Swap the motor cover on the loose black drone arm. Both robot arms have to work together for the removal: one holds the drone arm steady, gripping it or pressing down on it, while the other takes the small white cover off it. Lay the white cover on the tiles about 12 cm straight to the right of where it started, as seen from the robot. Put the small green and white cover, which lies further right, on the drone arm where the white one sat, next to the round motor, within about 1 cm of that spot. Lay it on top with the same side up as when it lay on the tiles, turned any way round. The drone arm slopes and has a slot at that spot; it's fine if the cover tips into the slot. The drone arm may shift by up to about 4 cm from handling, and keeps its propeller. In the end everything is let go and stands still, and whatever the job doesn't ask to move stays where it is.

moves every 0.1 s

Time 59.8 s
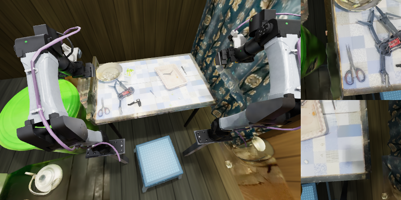C558 R594601370495588548599499512093 L418604351497589545599499510093

R488505500501494501494 L508504500500498497493
R476511499502489503494 L516508499500496495493
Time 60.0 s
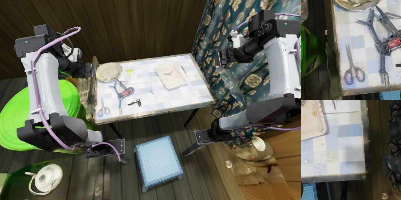C558 R593603371494588547599499514090 L419606351497590544599498511089

R453520497503478506484 L531515499500492490482
R436520496507470509487 L542516499502489487485
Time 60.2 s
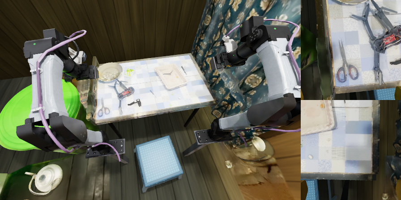C558 R586608370488589544597501524079 L424610351501591541599493513077

R424519496510465511481 L547515498503486486478
R421518498511463513487 L547515499504483485485
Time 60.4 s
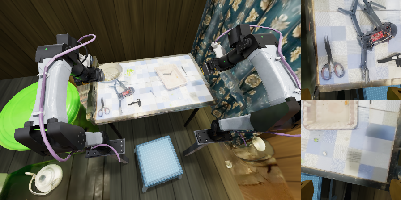C558 R574614368476588541591505541067 L432614350506591540598487516063

R421518500512463514481 L545516502504481484478
R421518501512463515487 L544518503504480483485
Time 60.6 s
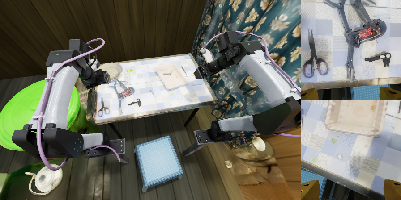C558 R562620367464586537581509558055 L440619349510591539595480523049

R421518501512462515481 L542519505505480482478
R420517501512462516487 L542520506505480482486
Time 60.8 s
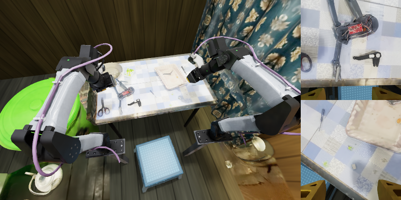C558 R551625366453582533569511572043 L447624348514591539592473530035

R419521502511461516480 L541521507505480482478
R419526501509461516487 L542521508505480482485
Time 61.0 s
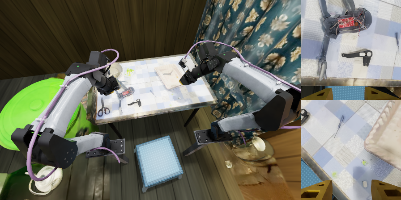C558 R539630366443579524553512584030 L454630348518590539587467537021

R419527500509461516481 L539524509506480481482
R420525498509460517487 L538525511506480481489
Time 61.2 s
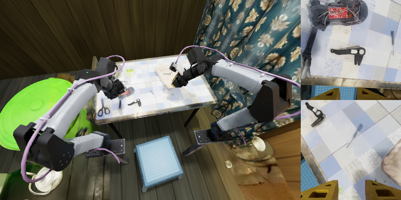C558 R527637365436575514536513592018 L460636347521589540581462544008

R421525496509460517491 L534527512507480480494
R422526494509459517500 L533527514507480480500
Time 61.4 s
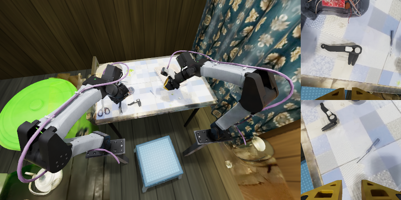C558 R517645364431572502517514598014 L465644346524588541575456550002

R423525495509459518500 L528529514507482482500
R422520497510459520500 L525530516508484483500
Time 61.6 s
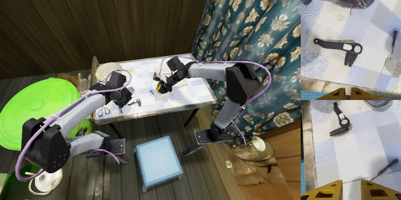C558 R505653363429569489497513599013 L469651346527586542567452556001

R430517497510462520500 L519528517508489487500
R440516494508465519500 L514527516508492491500
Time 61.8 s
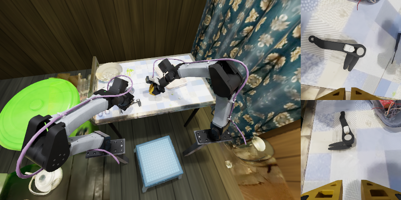C558 R495659363427565479479508597013 L471658346529585545562448559001

R456511492505475515500 L511518516507495495500
R468507492502484511500 L509511514507497496500
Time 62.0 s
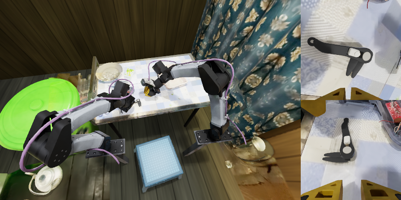C558 R489662363427562472468504595013 L472662347529584546560446560001

R481499492500491508500 L507502513507498497500
R487493496500495507500 L505498510506499498500
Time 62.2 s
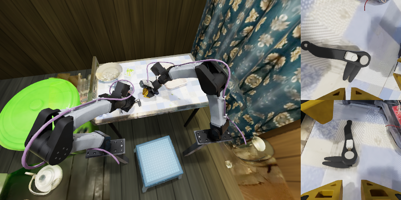C558 R487664362427562471465503594013 L472663349530582548559444559001

R491491498499496506500 L504497507504499499500
R493492498498496505500 L503497505
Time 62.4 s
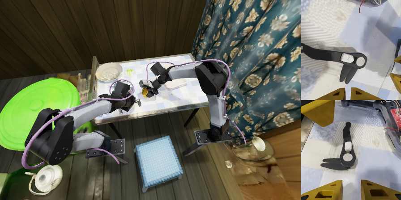C558 R486663362426561471464501593013 L473663349530581549558443558001

R494493497498496505500 L502499503
R494493497498497504500 L502499503
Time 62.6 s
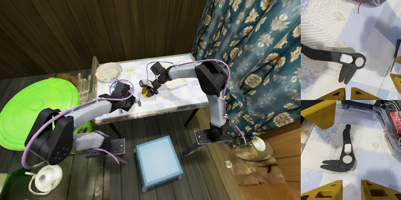C558 R485662362426560470463501593013 L473662350530581550558443558001

R496495497497497503500 L502499502
R497498498498498502500
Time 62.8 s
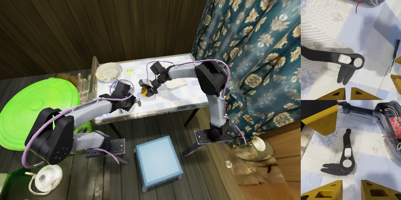C558 R485661362425558469462500593013 L473662350530581550558442557001

R499500498
R501502497
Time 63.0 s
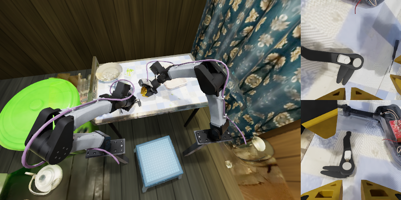C558 R484661362424557468461501592013 L473662350530581551558442557001

R502502498
R502502499
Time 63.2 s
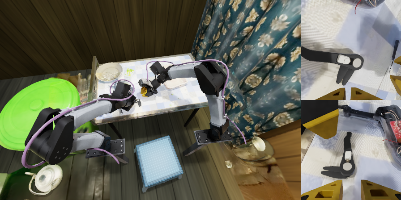C558 R484661362424557468461501592013 L473662350530581551558442558001

R502503499
R502502499
R502503499
R502502499
R502502499
R501502499
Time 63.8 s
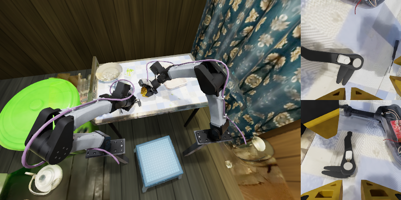C558 R484661362424557468461501592013 L473662350530581551558442558001

R501502499
R501502500
R501502500
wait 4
R497502498 L491506507501500499500
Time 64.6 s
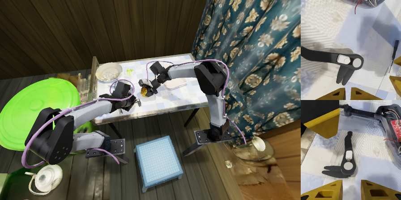C558 R484661362425557467461501592013 L473662350530581551558442557001

R493503497 L482513513503500499500
R486505493 L480519514504501499500
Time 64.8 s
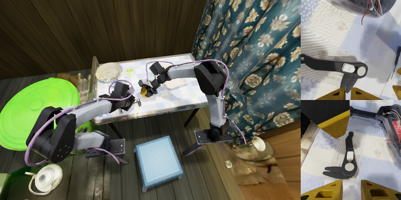C558 R484662360425557467461502592013 L469665352528581552557443559001

R480506492 L484521513504503498500
R476506494 L496513509504505497500
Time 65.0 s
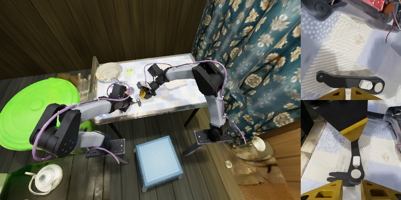C558 R481663357426557464459504591013 L466670352527581552556443560001

R474506498503503502500 L501507507503505497500
R475504502504504502500 L504503505502505498500
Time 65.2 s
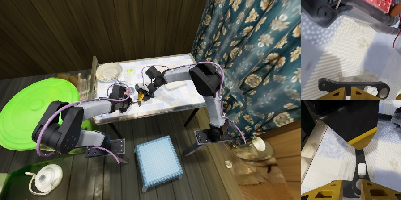C558 R479666355427558464459505591013 L466671353528581552557443559001

R477503505504504503500 L503503503500504498500
R482503507504504503500 L501505501499503499500
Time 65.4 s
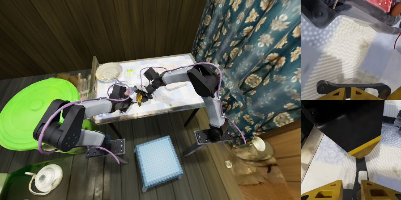C558 R476667354427558464459505591013 L466672353528581551557443559001

R485503509504504503500 L501504500499503499500
R488501510504504503500 L501503501
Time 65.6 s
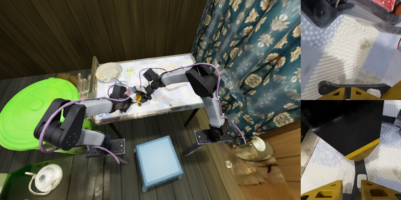C558 R475668354426557464459504591013 L466673353528581551558443559001

R491500510504503502500 L500503500
R492499508504503502500 L500504499498502499500
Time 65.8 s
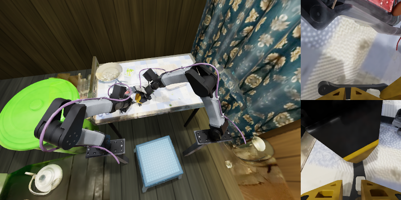C558 R475669354426557465460504591013 L466673354528581551558443558001

R493499508504503502500 L499506497497502499500
R493498508504503502500 L499505497497502499500
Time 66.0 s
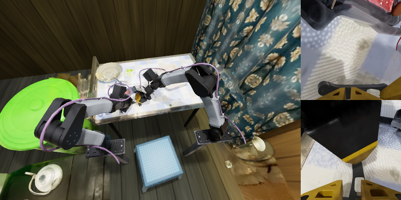C558 R474668355425557466460503592013 L467673354528581551558443558001

R494499507503503501500 L499505497497502499500
R495499506503502501500 L499505497497502499500
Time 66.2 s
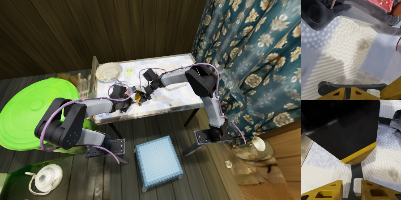C558 R474668355425557466460503592013 L467673354529581551557443558001

R495499506503502501500 L499505497497502499500
R495499505502502501500 L499505497497502500500
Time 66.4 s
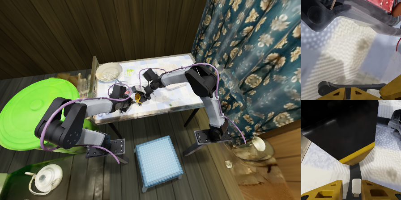C558 R474669355425557467461502592013 L467673354529581551557442558001

R496499504 L499505496498502500500
R497498503 L499505496
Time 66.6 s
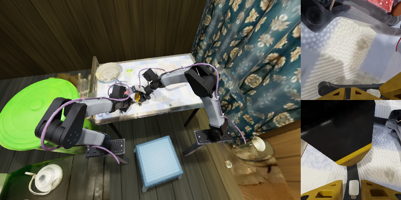C558 R473669356424557468462501592013 L467673354530581551557442558001

R499498502 L499505496
R499498501 L499505496
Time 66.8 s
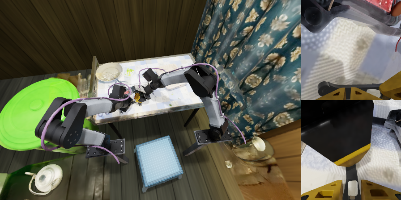C558 R473669356424557469462501593013 L467673354530581551557442558001

R499498501 L499505496
L499505496
L499505496
L498505495
L498505495
L498505495497501501500
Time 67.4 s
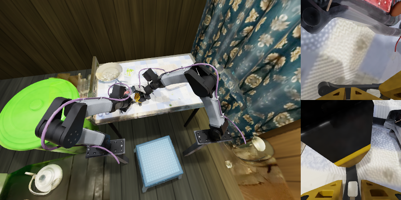C558 R473669356424557469462501593013 L467673354530580551558442557001

L498505495497500501500
R497498500 L498505495
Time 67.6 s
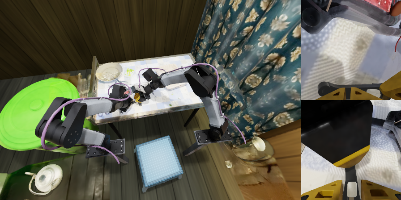C558 R473668356424557469462500593013 L467673354531580551558442557001

R495499500500499501500 L498505496497500501505
R496503499 L498505495
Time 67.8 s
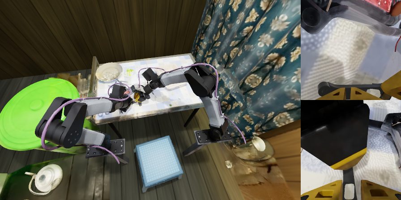C558 R472668357424557469462500593013 L467673354531580551558442557001

R498507497499499499500 L499505495
R500509496 L498505495
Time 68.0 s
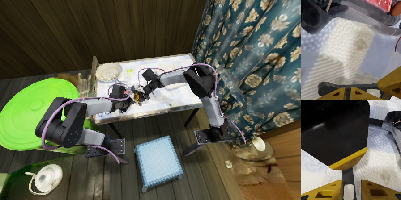C558 R472669357424557468462500592013 L467673354531580551558442557001

R501509497498499498500 L498505495
R501508498 L498504496
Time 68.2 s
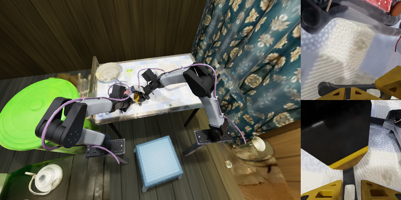C558 R472670357424557468462501592013 L467673354531580551558442557001

R501507498 L498505495
R502505498 L498505495497500501500
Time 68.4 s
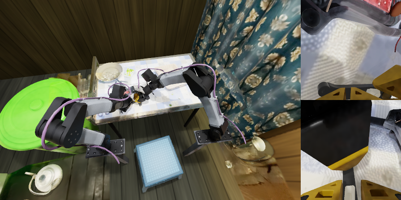C558 R472670357424557468462501592013 L467673354531580551557442557001

R502505498 L498505495
R502505498 L498505495497500501500
R502505498 L498505495497500501500
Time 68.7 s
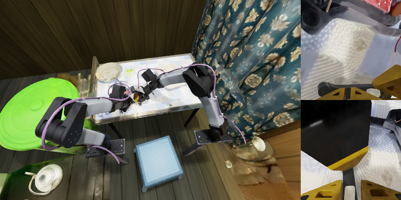C558 R471670357424557468461501592013 L467673354531580551557441557001

R502505497 L499504495
R502505498 L499505495497500501500
R502505498 L498505495497500501500
R502505498 L498505495497500501500
R503505498 L498504495497500501500
R503504498 L498504495497500501500
R503504498 L498505495497500501500
R502504498 L498505495497500501500
R502504498 L498505495497500501500
R502504499 L499504495497500501500
R502503499 L499505495497500502500
R502503499 L498505495497500502500
R502503499 L498505495497500502500
R502503499 L498505495497500501500
R502503499 L498505495497500502500
R502503499 L498504495497500502500
R502503499 L498505495497500501500
R501503499 L498504495497500501500
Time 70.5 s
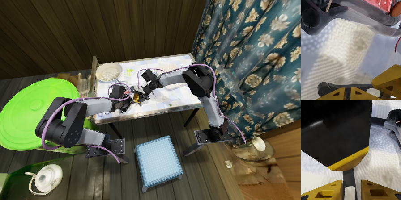C558 R471670356424557467461501592013 L467673354531580551557441557001

R502503499500500499487 L498504495497500502500
R501503499500500499487 L498504495497500502500
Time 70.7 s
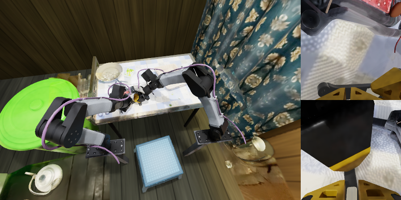C558 R471670356424557467461501592008 L467673354531580551557441557001

R501503500500501499493 L498505495497500502500
R502503500500501499493 L499505495497500501500
R501503500500501499493 L499504495497500501500
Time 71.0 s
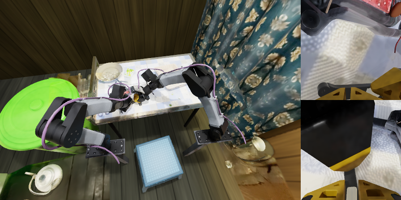C558 R471670356424557467461501592008 L467673354531580551557441557001

R500493501501501500493 L499504495
R498484503502501501493 L499504495
R498482503 L499504496
R497480503502501502493 L499504496
R497480503502501502493 L499504495
R497480503502501502493 L499504495
R497480503502501502493 L499504495
R497480503502501502493 L499504495
R497480503502501502493 L499504495
R497480503502501502493 L499504495
R497480503502501502493 L499504496
R497480503502501502493 L499504496
R500471504502501502493 L499504495
R502462506502501502493 L499504495
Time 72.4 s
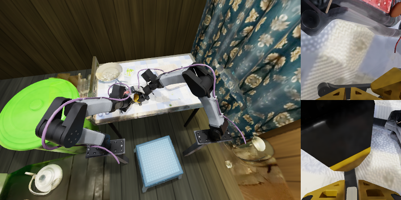C558 R471670356424557467460501592008 L467673354531580551557441557001

R505459507502501502493 L499504495
R507456507503500502493 L499504495
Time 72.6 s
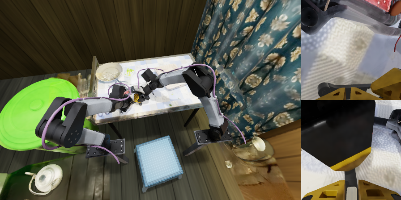C558 R472670356425558466460502592008 L467673354532580551557441557001

R505457507503500503493 L498504496
R503457508503500505493 L497504496498499502500
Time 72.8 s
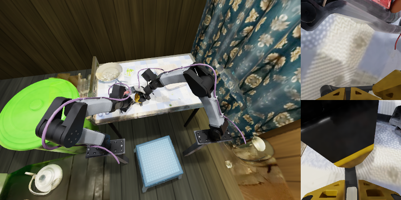C558 R473670355427559466460504592008 L467673354533580550557441557001

R500457509504501506493 L497504496498499502500
R499457509504501506493 L497503497
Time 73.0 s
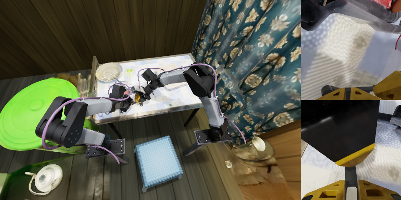C558 R474670355427559465460504591008 L467673354532580550557441557001

R498457509504501506493 L497503498
R498457510504501507493 L497503498
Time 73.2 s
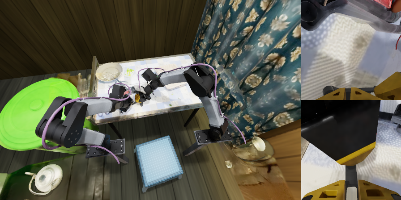C558 R474670355428560465460505592008 L467673354532580550557441557001

R497458510505501507493 L496503498
R494459510506500509493 L497502498
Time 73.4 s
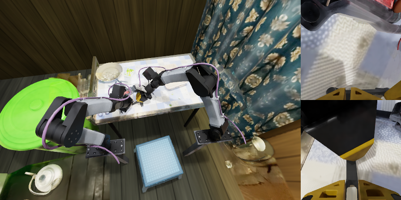C558 R476666356428560466462506592008 L467673354532581550557442557001

R490466508506499509493 L497502498
R490479503504499507493 L498502498
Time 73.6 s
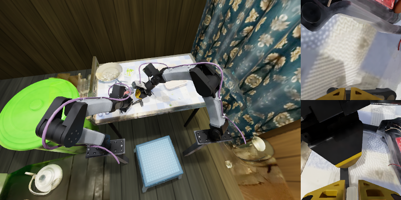C558 R475660358425558468462501592008 L467673354532581550557442557001

R493493499502498504493 L497501499
R496501497 L498501499
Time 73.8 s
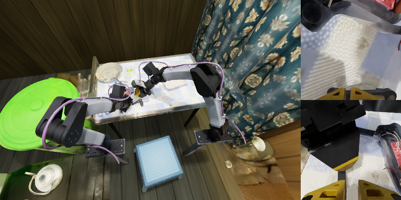C558 R474659358425558469462500592008 L467673354532581550557442558001

R496502497 L498501498
R496502497 L499501498
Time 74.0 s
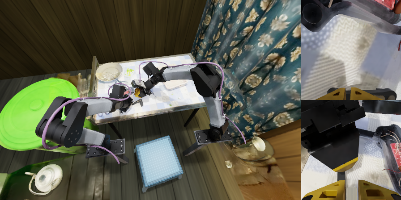C558 R474659359424557469461499592008 L467673354532581550558442558001

R498503498 L498501498
R499504499 L498501499
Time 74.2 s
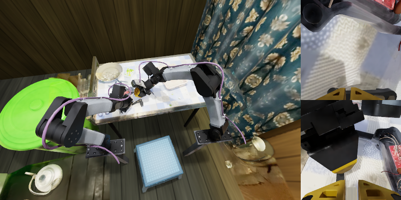C558 R473658359423556469461498592008 L467673354532581550558442558001

R500505499 L498501499
R501505499 L499501498
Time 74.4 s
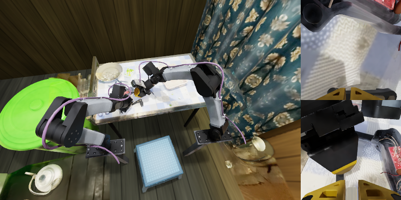C558 R473658359423556469461498592008 L467673354532581550558442558001

R501506499 L499501498
R501506499 L498501498
R501505499 L498501499
R501505499 L498501499
R501505499 L499501498
R501505499 L499501498
R501505499 L499501498
R506505500498507498493 L498501498
R511505502498513497493 L498501499
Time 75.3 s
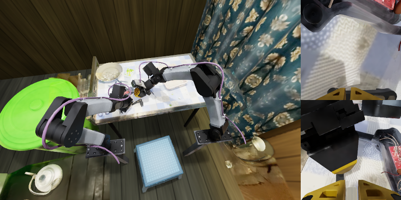C558 R474660358423556469462500592008 L467673354532581550558442558001

R520505504498523496493 L498501499
R523491511501532496493 L499501498
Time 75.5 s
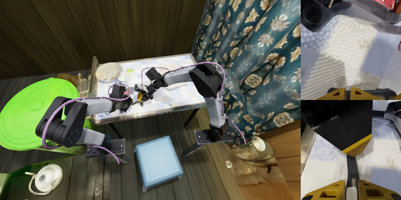C558 R479667355425560472470507595008 L467673354531581550558442558001

R521475517505537499493 L499501498
R519471522507540500493 L499501498
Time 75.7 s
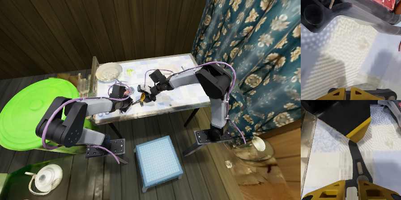C558 R484666355423562484485507599008 L467673354531581550558442558001

R519478522506542499493 L499501498
R521485521505543498493 L499501498
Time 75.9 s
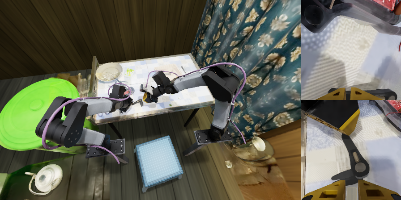C558 R487666355424565497502506600008 L467673354531581550558442558001

R523488521504544498493 L499501498
R525487522505545499493 L498501499
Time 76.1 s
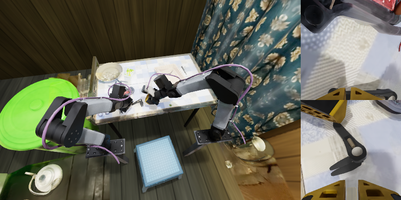C558 R491668355428568510519506598008 L467673354531581550558442558001

R526488523506545500493 L499501498
R526490523506545500493 L499501498
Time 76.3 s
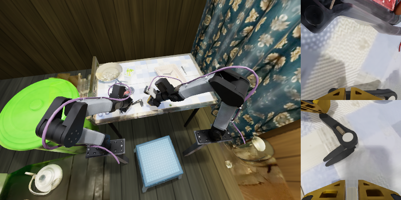C558 R495669355433571522535505593008 L467673354531581550558442558001

R522491523506535502493 L499501498
R519491523507526503493 L499501498
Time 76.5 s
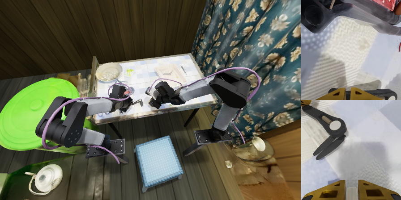C558 R498672355438573530547504588008 L467673354531581550558442558001

R514491521506517503493 L499501498
R509492518506512503493 L499501498
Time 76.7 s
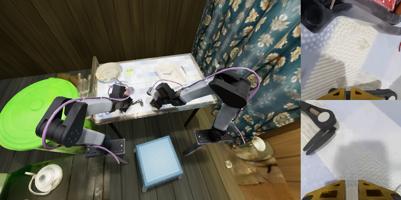C558 R499673356440573533551503586008 L467673354531581550558442558001

R506493516505510502493 L499501498
R506497515504509501493 L499501498
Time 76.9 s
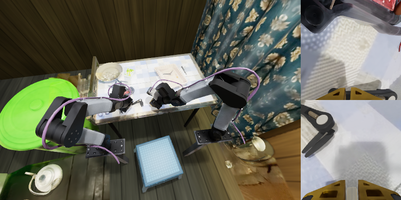C558 R499673356440573534552503585008 L467673354531581550558442558001

R507500513504508500493 L499501498
R507502513503508500493 L499501498
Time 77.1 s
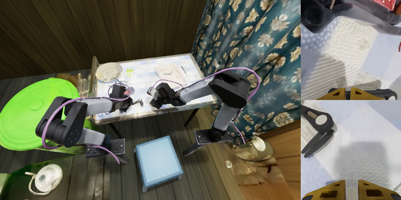C558 R499673356440573534552503585008 L467673354531581550558442558001

R508503512503508499493 L500501498
R508504512503508499493 L500501498
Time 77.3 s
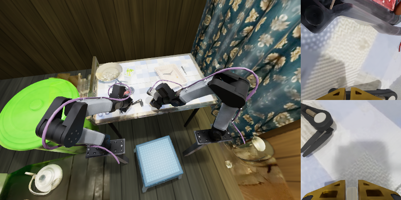C558 R499674356441573534553503585008 L467673354531581550558442558001

R508501512504508499493 L499501498
R508501512504508499493 L499501498
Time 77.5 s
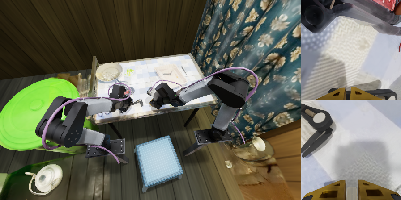C558 R499674356441573534553503585008 L467673354531581550558442558001

R508501512503507499493 L499501498
R508501511503507499493 L499501498
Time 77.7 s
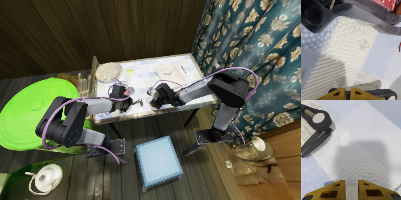C558 R499674356441573534553503585008 L467673354531581550558442558001

R508501511503507499493 L499501498
R508501511503507499493 L499501498
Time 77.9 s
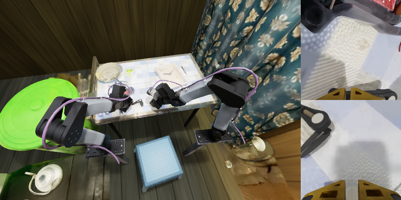C558 R500674357441573535554502584008 L467673354531581550558442558001

R508501510503507499493 L499501498
R507501509502505499493 L499501498
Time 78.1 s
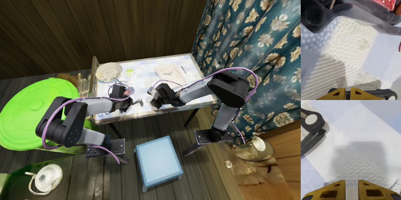C558 R500674358442572538556501583008 L467673354531581550558442558001

R505501506501504499493 L499501498
R503501503 L499501498
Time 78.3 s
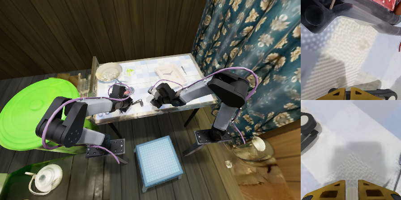C558 R501674359443572540558500581008 L467673354531581550558442558001

L499501498
L499501498
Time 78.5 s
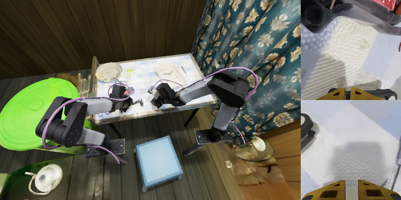C558 R501674360444572541559500581008 L467673354531581550558442558001

R500501498 L500501498
R500501498 L499501498
R500501498 L499501498
R500501498 L499501498
R500501498 L500501498
R500501498 L500501498
R500501498 L499501498
R500501498 L499501498
R500501498 L499501498
R500501498 L499501498
R500501498 L499501498
R500501498 L499501498
L499501498
R500500498500499500514 L499501498
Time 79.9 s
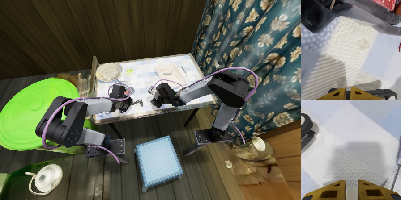C558 R501674360444572541559500581008 L467673354531581550558442558001

R500500499500499500511 L499501498
R500499499500499500509 L500492501503500499500
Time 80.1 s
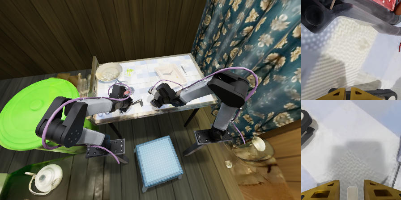C558 R502674359445573540559500581019 L467673354531581550558442558001

R498496500 L501483504506500498500
R495486502503499504500 L502476505509500498500
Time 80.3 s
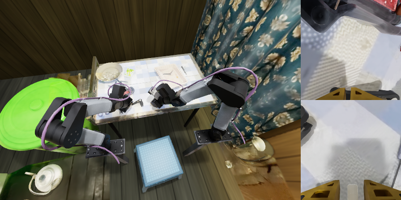C558 R502675359445573540559500581019 L466673353530582550558443559001

R493476504504500506500 L504469508511501496500
R492468505506500508500 L506467512513501495500
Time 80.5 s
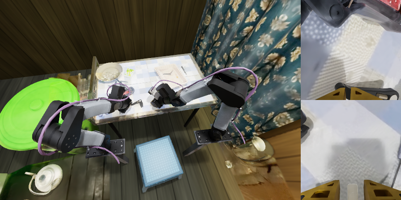C558 R502675359445574540559500581019 L465672352529582550558444559001

R491460506507500510500 L508464516515501494500
R496458507506505510500 L502458513514502494500
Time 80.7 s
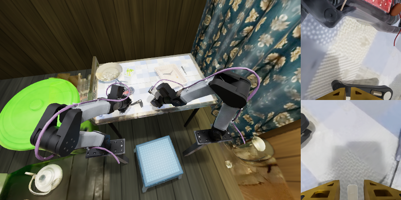C558 R502672359444572541559500581019 L465670352529581552558443558001

R503460507503511509500 L495451510512502494500
R517468507499522507506 L480443504511502494500
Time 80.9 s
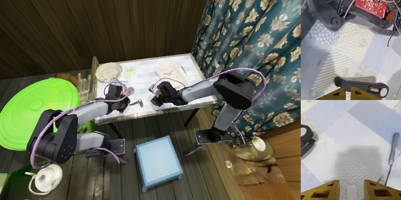C558 R503668360444570543562502578020 L461667351527580553557442559001

R529474508496532505506 L469437501511503494500
R538479509495538504508 L462438497511506494500
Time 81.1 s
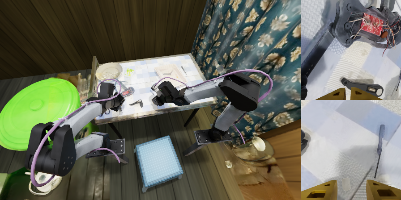C558 R507667360449572548572505569025 L453660350524579556554441560001

R542481510494541504505 L461444493510509494500
R545484511494543504507 L467455491508512495500
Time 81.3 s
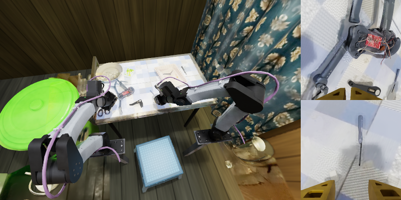C558 R512666360459574553584507554029 L443655348523580556551441563001

R547486510494544503505 L474460492509513495500
R547486509495544503500 L486464497511514495500
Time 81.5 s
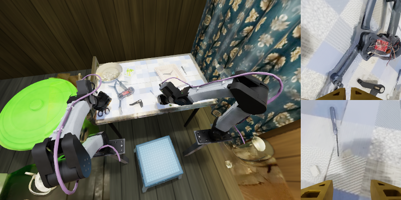C558 R520667360471578556593508537032 L436653345525581554551442564001

R546484510495545504500 L493466502513514496500
R543480512497545504500 L502469508514513497500
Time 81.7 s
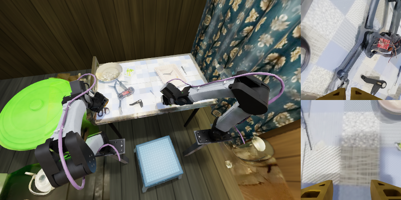C558 R526669360484581556598508517032 L434652343527581552552442563001

R540478513498545505500 L506471512514511497500
R543480514498545504500 L508472515514509498500
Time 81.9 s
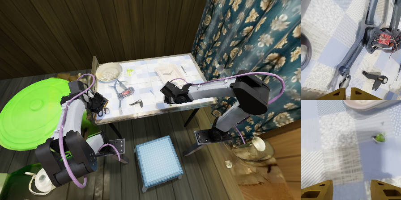C558 R531667361494583555600509497032 L435652342530581551553442561001

R546485512497545503500 L506472518514507498500
R543491509497540502500 L504472519515505498500
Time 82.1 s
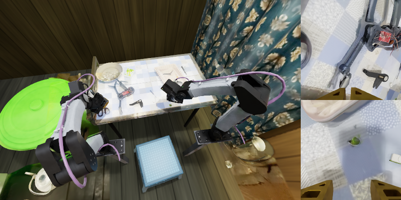C558 R537667362503585553597511476032 L435652342530581551554441561001

R538495508497535500500 L504472520515505498500
R529499506499524499500 L503475518514504498500
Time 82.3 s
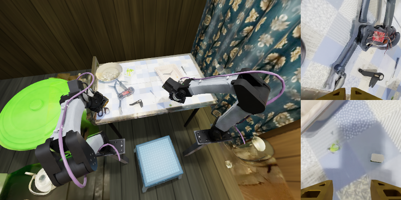C558 R543667362511587549592510461032 L436649343532578553554439558001

R520500506501515499500 L502480515512503499500
R512496506504508499500 L501486511509502500500
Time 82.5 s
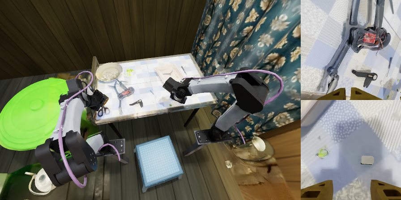C558 R545668362513587547589510456032 L436647345534576556554436554001

R508495506504505498500 L500491507506501500500
R508495506504504498500 L499494504504500501500
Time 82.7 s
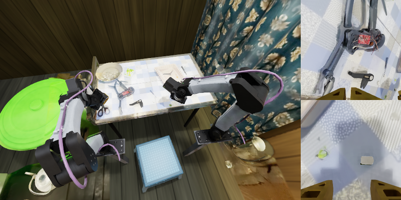C558 R545668362513587547589511455032 L436646346535574558555434551001

R508495506504504498500 L499497502
R508495506503503498500
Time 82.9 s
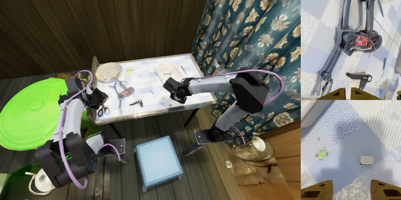C558 R545668362514587547588511454032 L436645346534573559555433550001

R508495506503503497500
R507495505503503498500 L500502499
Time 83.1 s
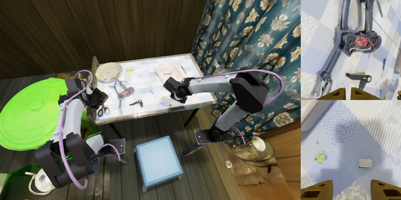C558 R546668363515587548588511453032 L436645347534573560555433550001

R504496503503502498500 L500502499
R503497502 L500502499
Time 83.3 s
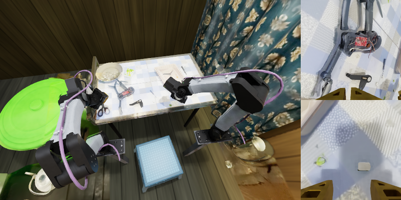C558 R546667364516586549587511452032 L436645347534573560555433550001

R501497501 L500502499
R500498500 L499502499
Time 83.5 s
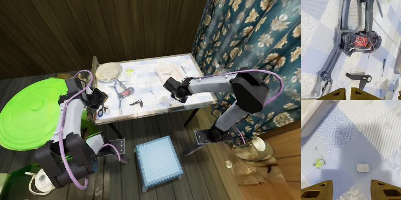C558 R547667364517585549587510452032 L436645347534573560555433550001

L499502499
R498498500 L499502499
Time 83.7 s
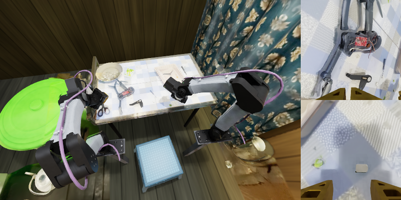C558 R547667364518585549587510452032 L436645347534573560555433550001

R498498500
R498498500
R498498500
R498498501
R498498501
R498498501
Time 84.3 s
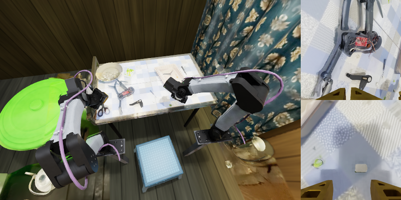C558 R547667364518585549587509452032 L436645346534573560555433550001

R498498501
R498498501
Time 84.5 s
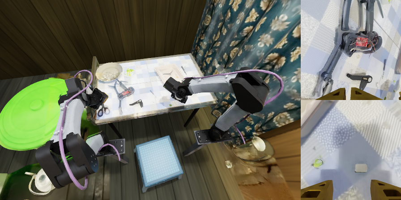C558 R547667364518585549587509452032 L436645346534573560555433550001

R498498501
R498498501
R498499501
R498499501
R502501507499500500500
R506503514498501499500
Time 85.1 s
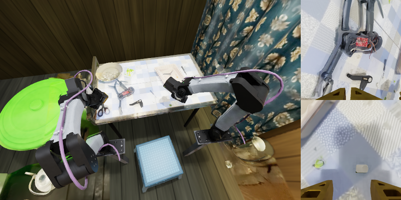C558 R547667365518585549587510451032 L436645346533573560555434550001

R506504512
R504511506497499498500
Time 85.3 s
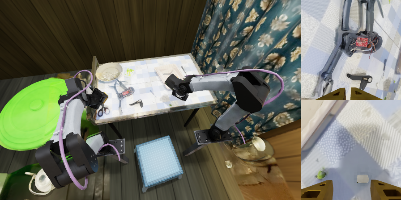C558 R549666367519585549586511449032 L436645346533573560555434550001

R501519498495498496500
R502523496494498495500
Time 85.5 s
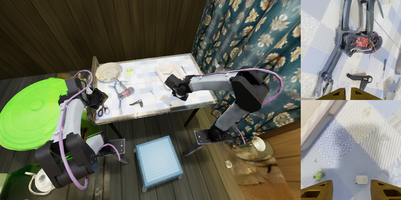C558 R549667367520585548586509450032 L436645346533573560555434550001

R502524496493498495500
R502521496494498496500
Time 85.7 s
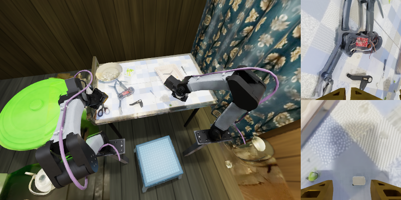C558 R549669367522586547586506450032 L436645346533573560555434550001

R502520496495498496500
R502520496495499496500
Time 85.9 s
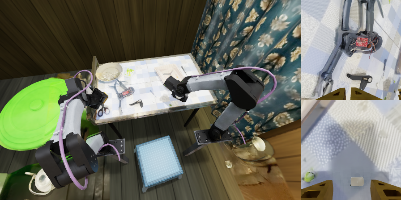C558 R550670366523586546586504450032 L436645346533573560555434550001

R502521496494499496500
R502519496495499496500
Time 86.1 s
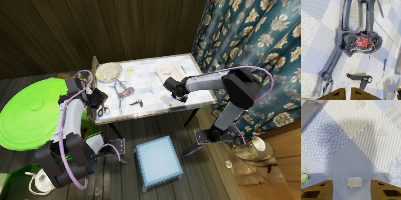C558 R550672366524586544586501450032 L436645346533573560555434550001

R501515497496499498500
R500512498497499499500
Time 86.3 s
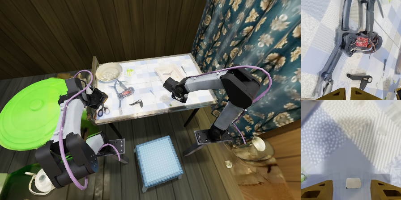C558 R550673366525586544586500450032 L436645346533573560555434550001

R500511498497499499500
R500511498497499499500
R500511498497499499500
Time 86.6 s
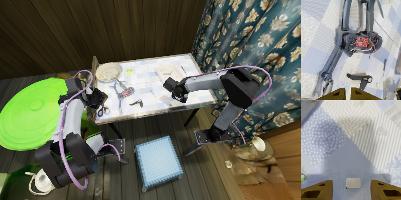C558 R550673366525586543586500450032 L436645346533573560555434550001

R499511498497499499500
R500509498497499499500
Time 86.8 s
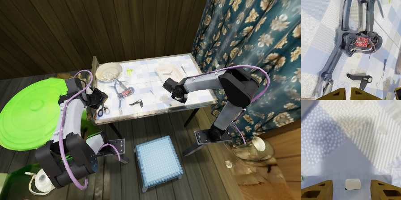C558 R551674366526587543587499450032 L436645346533573560555434550001

R499506499
R499503499
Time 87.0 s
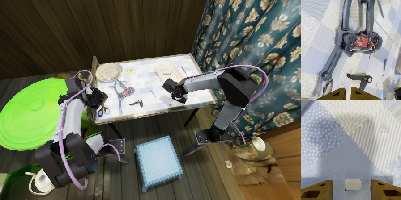C558 R550675365526587542587498451032 L436645346533573560555434550001

hold
hold
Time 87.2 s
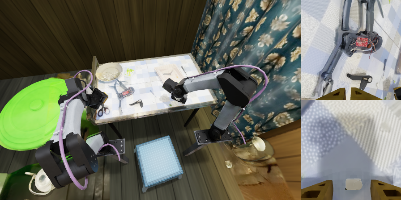C558 R550675365526587542587498451032 L436645346533573560555434550001

hold
R500501500500500500468
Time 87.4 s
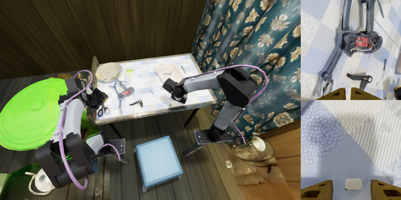C558 R550675365525587542587498451023 L436645346533573560555434550001

R500501500500500500468
R501501499500500500487
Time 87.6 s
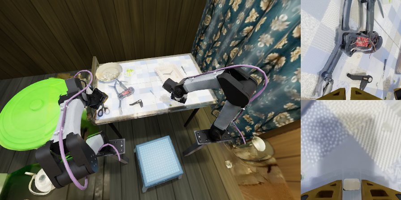C558 R550675365525587542587499451014 L436645346533573560555434550001

R502501499500500500487
R502501499500500500487
R499491501502500503490
R496480504505500506490
R495471506508500508490
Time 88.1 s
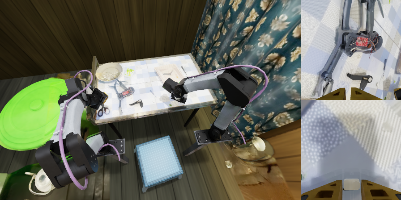C558 R550675366524587542587500451014 L436645346533573560555434550001

R493463507510500511490
R490465505508494508490
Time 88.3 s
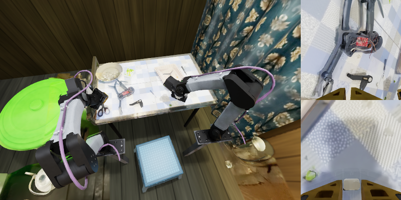C558 R548670367520587546587506451014 L436645346533573560555434550001

R488471502505488504490
R478479499502478500490
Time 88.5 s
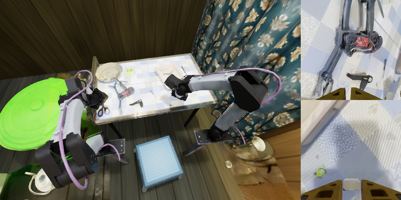C558 R547667367517586548590507456014 L436645346533573560555434550001

R468480497502469498490
R458478496502463498490
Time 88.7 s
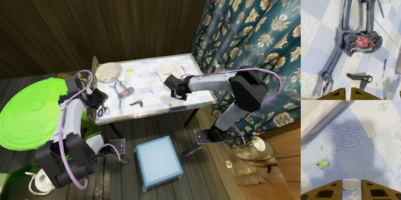C558 R545667366513587547595503469014 L436645346533573560555434550001

R452476497502459499490
R449474499503458500490
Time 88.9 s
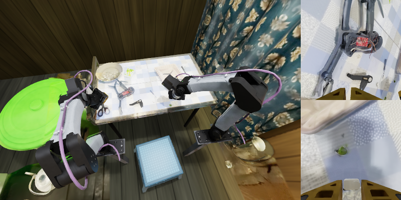C558 R539666365506588548599500488014 L436645346533573560555434550001

R449476499503457501490
R448478498502457500490
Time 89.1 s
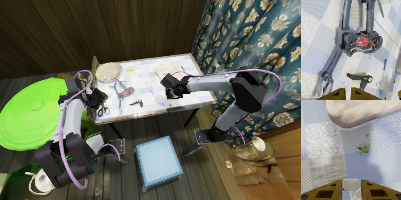C558 R533665364497588547600499508014 L436645346533573560555434550001

R447480497502457500490
R446482497502456499490
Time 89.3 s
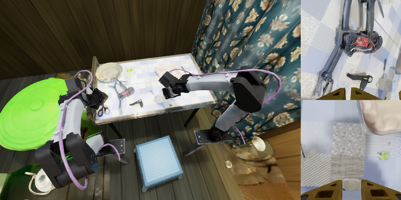C558 R526662364488588545596498528014 L436645346533573560555434550001

R447488494501456498490
R449492492500456497490
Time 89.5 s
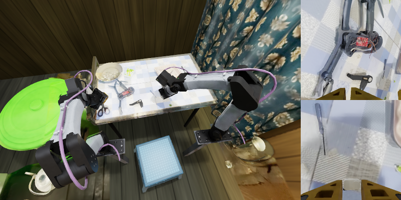C558 R519661364482589541588496547014 L436645346534573560555434550001

R449492491500456498490
R449491491500455498490
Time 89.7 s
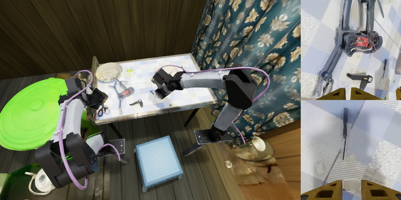C558 R512661364475590536577495564014 L436645346534573560555434550001

R450492489499455497490
R452494486499455496490
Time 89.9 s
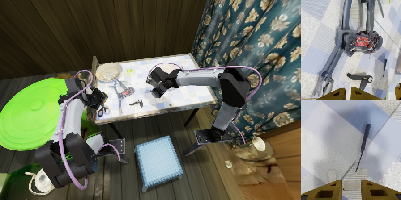C558 R505660364470590531562494578014 L436645346534573559555434550001

R454496483498455496490
R457498481498455495490
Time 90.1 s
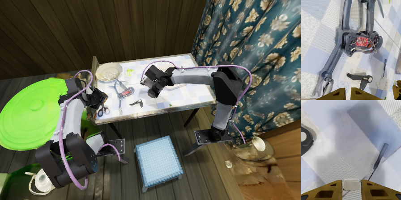C558 R498660364467591524545493589014 L436645346534573559555434550001

R458498481497455495490
R460500481497455495490
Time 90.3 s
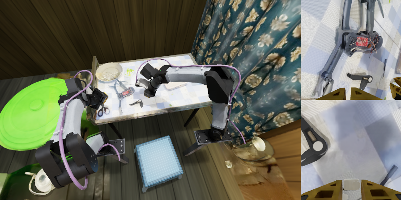C558 R491660363465592517526492596014 L436645346534573559555434550001

R461501479496455495490
R467504478496461495490
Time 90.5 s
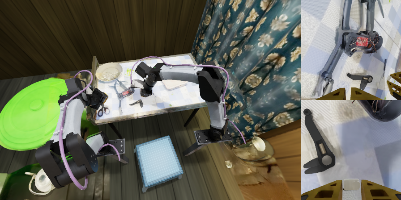C558 R484660363465593509506492600014 L436645346534573559555434550001

R472505477496468495490
R483507478496479496490
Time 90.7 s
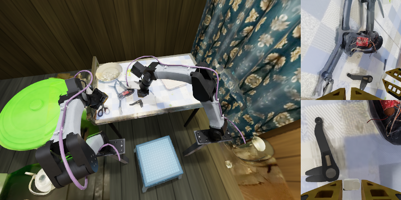C558 R480661362466594504491492599014 L436645346534573559555434550001

R489507480496487498490
R495504484496493499490
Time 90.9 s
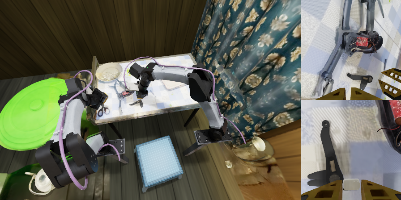C558 R479663361467594502486493599014 L436645346534573559555434551001

R495501487497496500490
R495499489497497500490
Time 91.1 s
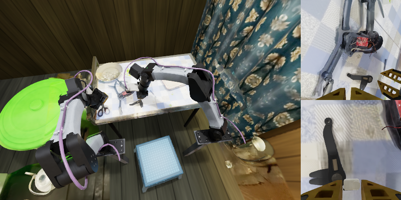C558 R479663360468595501485494599014 L436645346534573559555434551001

R494498490497497501490
R494498490497497501490
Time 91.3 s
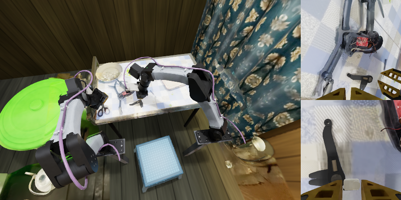C558 R479663360467594501484494599014 L436645346534573559555434551001

R495499490497497501490
R496500491498498501490
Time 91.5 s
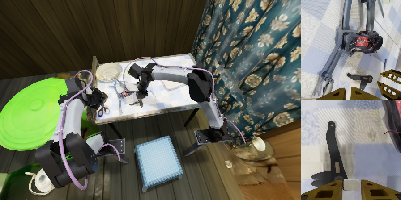C558 R478663359467594500483495598014 L436645346534573559555434551001

R497500493
R498500497
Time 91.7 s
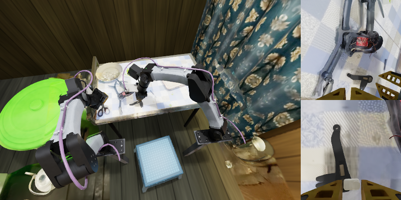C558 R477663358467594498482495598014 L436645346534573559555434551001

hold
hold
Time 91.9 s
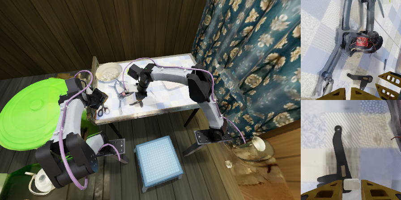C558 R477663357466594498482496598014 L436645346534573559555434551001

hold
R497503497500501499490
R494505493499502499490
R495510493499502498490
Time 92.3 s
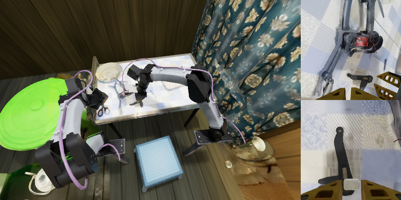C558 R476664356467594497482496598014 L436645346534573559555434551001

R497512495499502497490
R499512500499502497490
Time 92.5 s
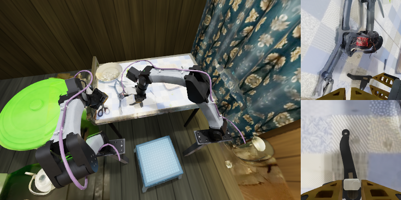C558 R476666355468595496481498598014 L436645346534573559555434551001

R500508502500502498490
R501506502500502498490
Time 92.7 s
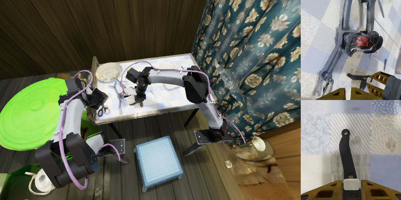C558 R476668355469595496481498598014 L436645346534573559555434551001

R501505502
R502508502500503498490
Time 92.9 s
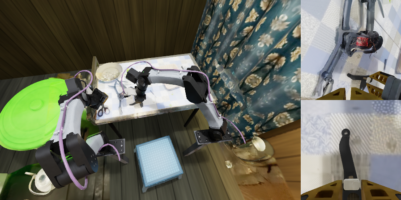C558 R476668355470595496481499598014 L436645346534573559555434551001

R502510502499502497490
R503510502499502497490
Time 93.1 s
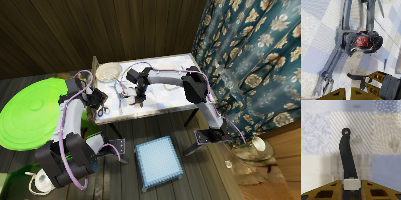C558 R476670355471595495481499598014 L436645346534573559555434551001

R502506502
R502502501
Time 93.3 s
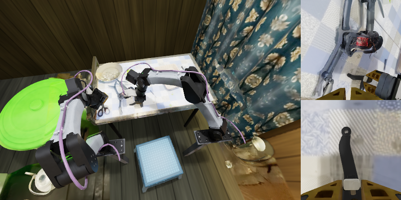C558 R476671355471596495481500598014 L436645346534573559555434551001

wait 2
R501500502
R501500502
hold
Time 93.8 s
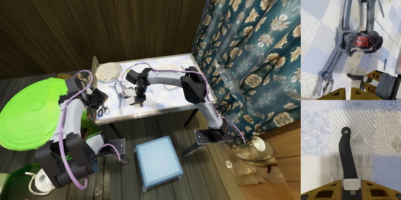C558 R476671355471596495482500598014 L436645346534573559555434551001

hold
hold
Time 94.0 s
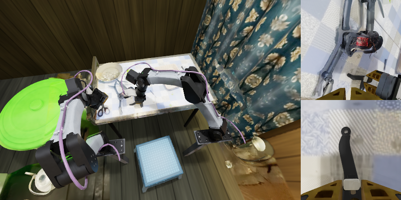C558 R476671355472596494482500598014 L436645346534573559555434551001

hold
hold
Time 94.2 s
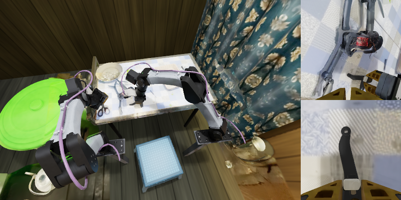C558 R476671355472596494482501598014 L436645346534573559555434551001

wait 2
R501499501501500500514
R501499501501500500510
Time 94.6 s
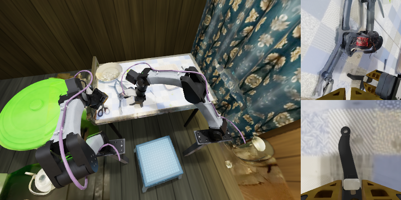C558 R476671355472596495483500598019 L436645346534573559555434551001

R501499501501500500508
R500498501
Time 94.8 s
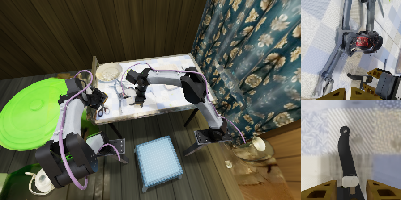C558 R476671355472596495483500598024 L436645346534573559555434551001

R499490501502500502500
R498482501503500504500
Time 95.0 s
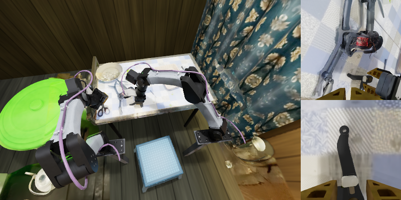C558 R476671355472596495483500598024 L436645346534573559555434551001

R497473502503500506500
R496464502504500508500
R499455500504500508500
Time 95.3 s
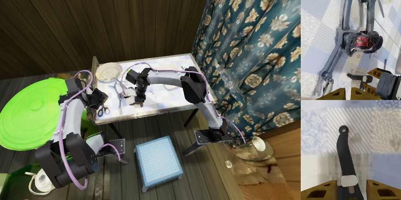C558 R476670355472596496483499599024 L436645346534573559555434551001

R501447498504500507500
R509448495503500507500
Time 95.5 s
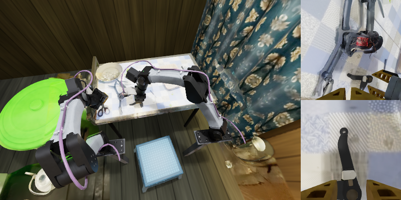C558 R476665355470595497483498598024 L436645346534573559555434551001

R517453491503500505500
R520462489502500504500
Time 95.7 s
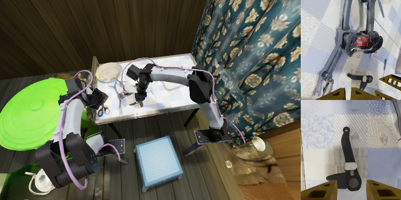C558 R478660354468595498483496598024 L436645346534573559555434551001

R522472488501500503500
R518481490
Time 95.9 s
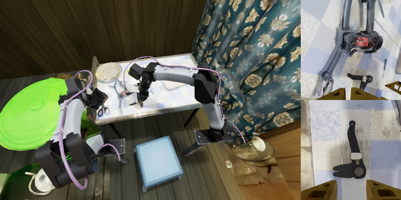C558 R481658352468595498483497598024 L436645346534573559555434551001

R514486492
R508486495501500503500
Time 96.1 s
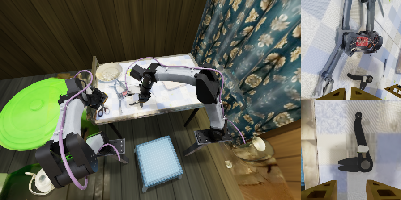C558 R483659351470595497483498598024 L436645346534573559555434551001

R504483497502500504500
R502482498502500505500
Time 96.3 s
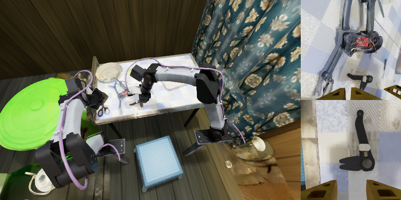C558 R484659351470595497483498598024 L436645346534573559555434551001

R502482499502500505500
R501482499502500505500
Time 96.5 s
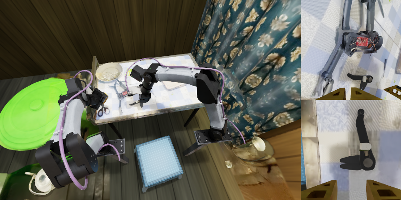C558 R484659351470595496483498598024 L436645346534573559555434551001

R501481499503500505500
R499482500503500505500
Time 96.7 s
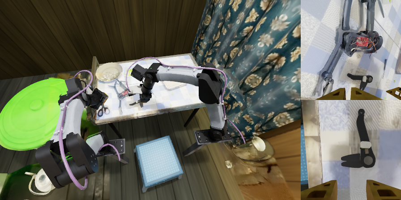C558 R485656350469595497483497598024 L436645346534573559555434551001

R498487501502500504500
R497496501
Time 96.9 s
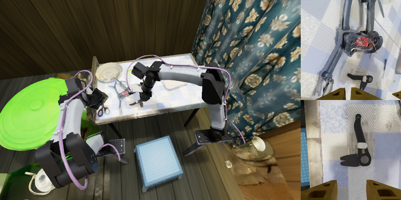C558 R484653351466594499483495598024 L436645346534573559555434551001

R499503500
R500505500
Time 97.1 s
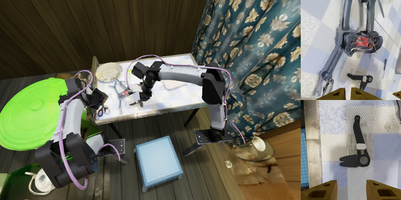C558 R484653351466594499483495598024 L436645346534573559555434551001

R500504500
R500503500
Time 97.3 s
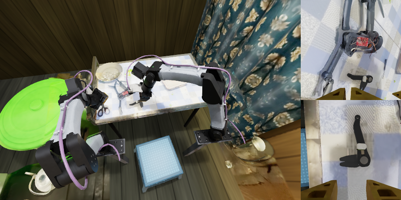C558 R484653351466594499483495598024 L436645346534573559555434551001

R500503500
R500503500
R500503500
R500503500
R500503500
R500503500
R500503500
R500503500
R500503500
R500503500
R500502500
R500502500
R500503500
R500502500
R500502500
R500502500
hold
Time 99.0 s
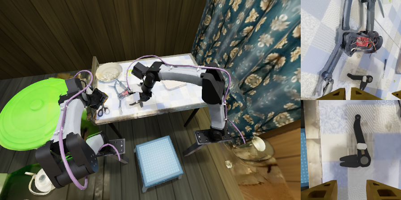C558 R484654351466594499483495598024 L436645346534573559555434551001

hold
hold
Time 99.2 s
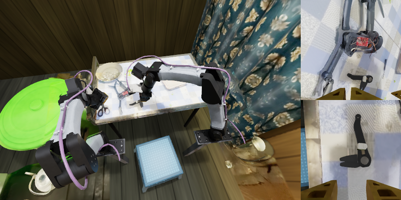C558 R484654351466594499483495598024 L436645346534573559555434551001

hold
hold
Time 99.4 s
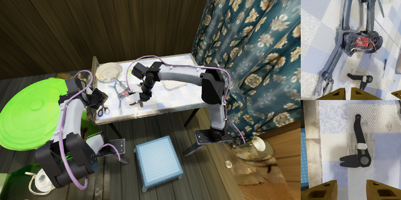C558 R484654351466594499483495598024 L436645346534573559555434551001

hold
hold
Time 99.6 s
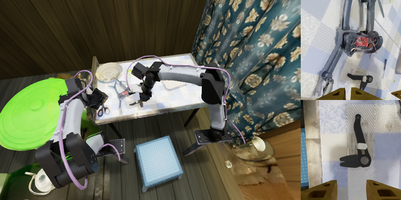C558 R484654351466594499483495598024 L436645346534573559555434551001

done
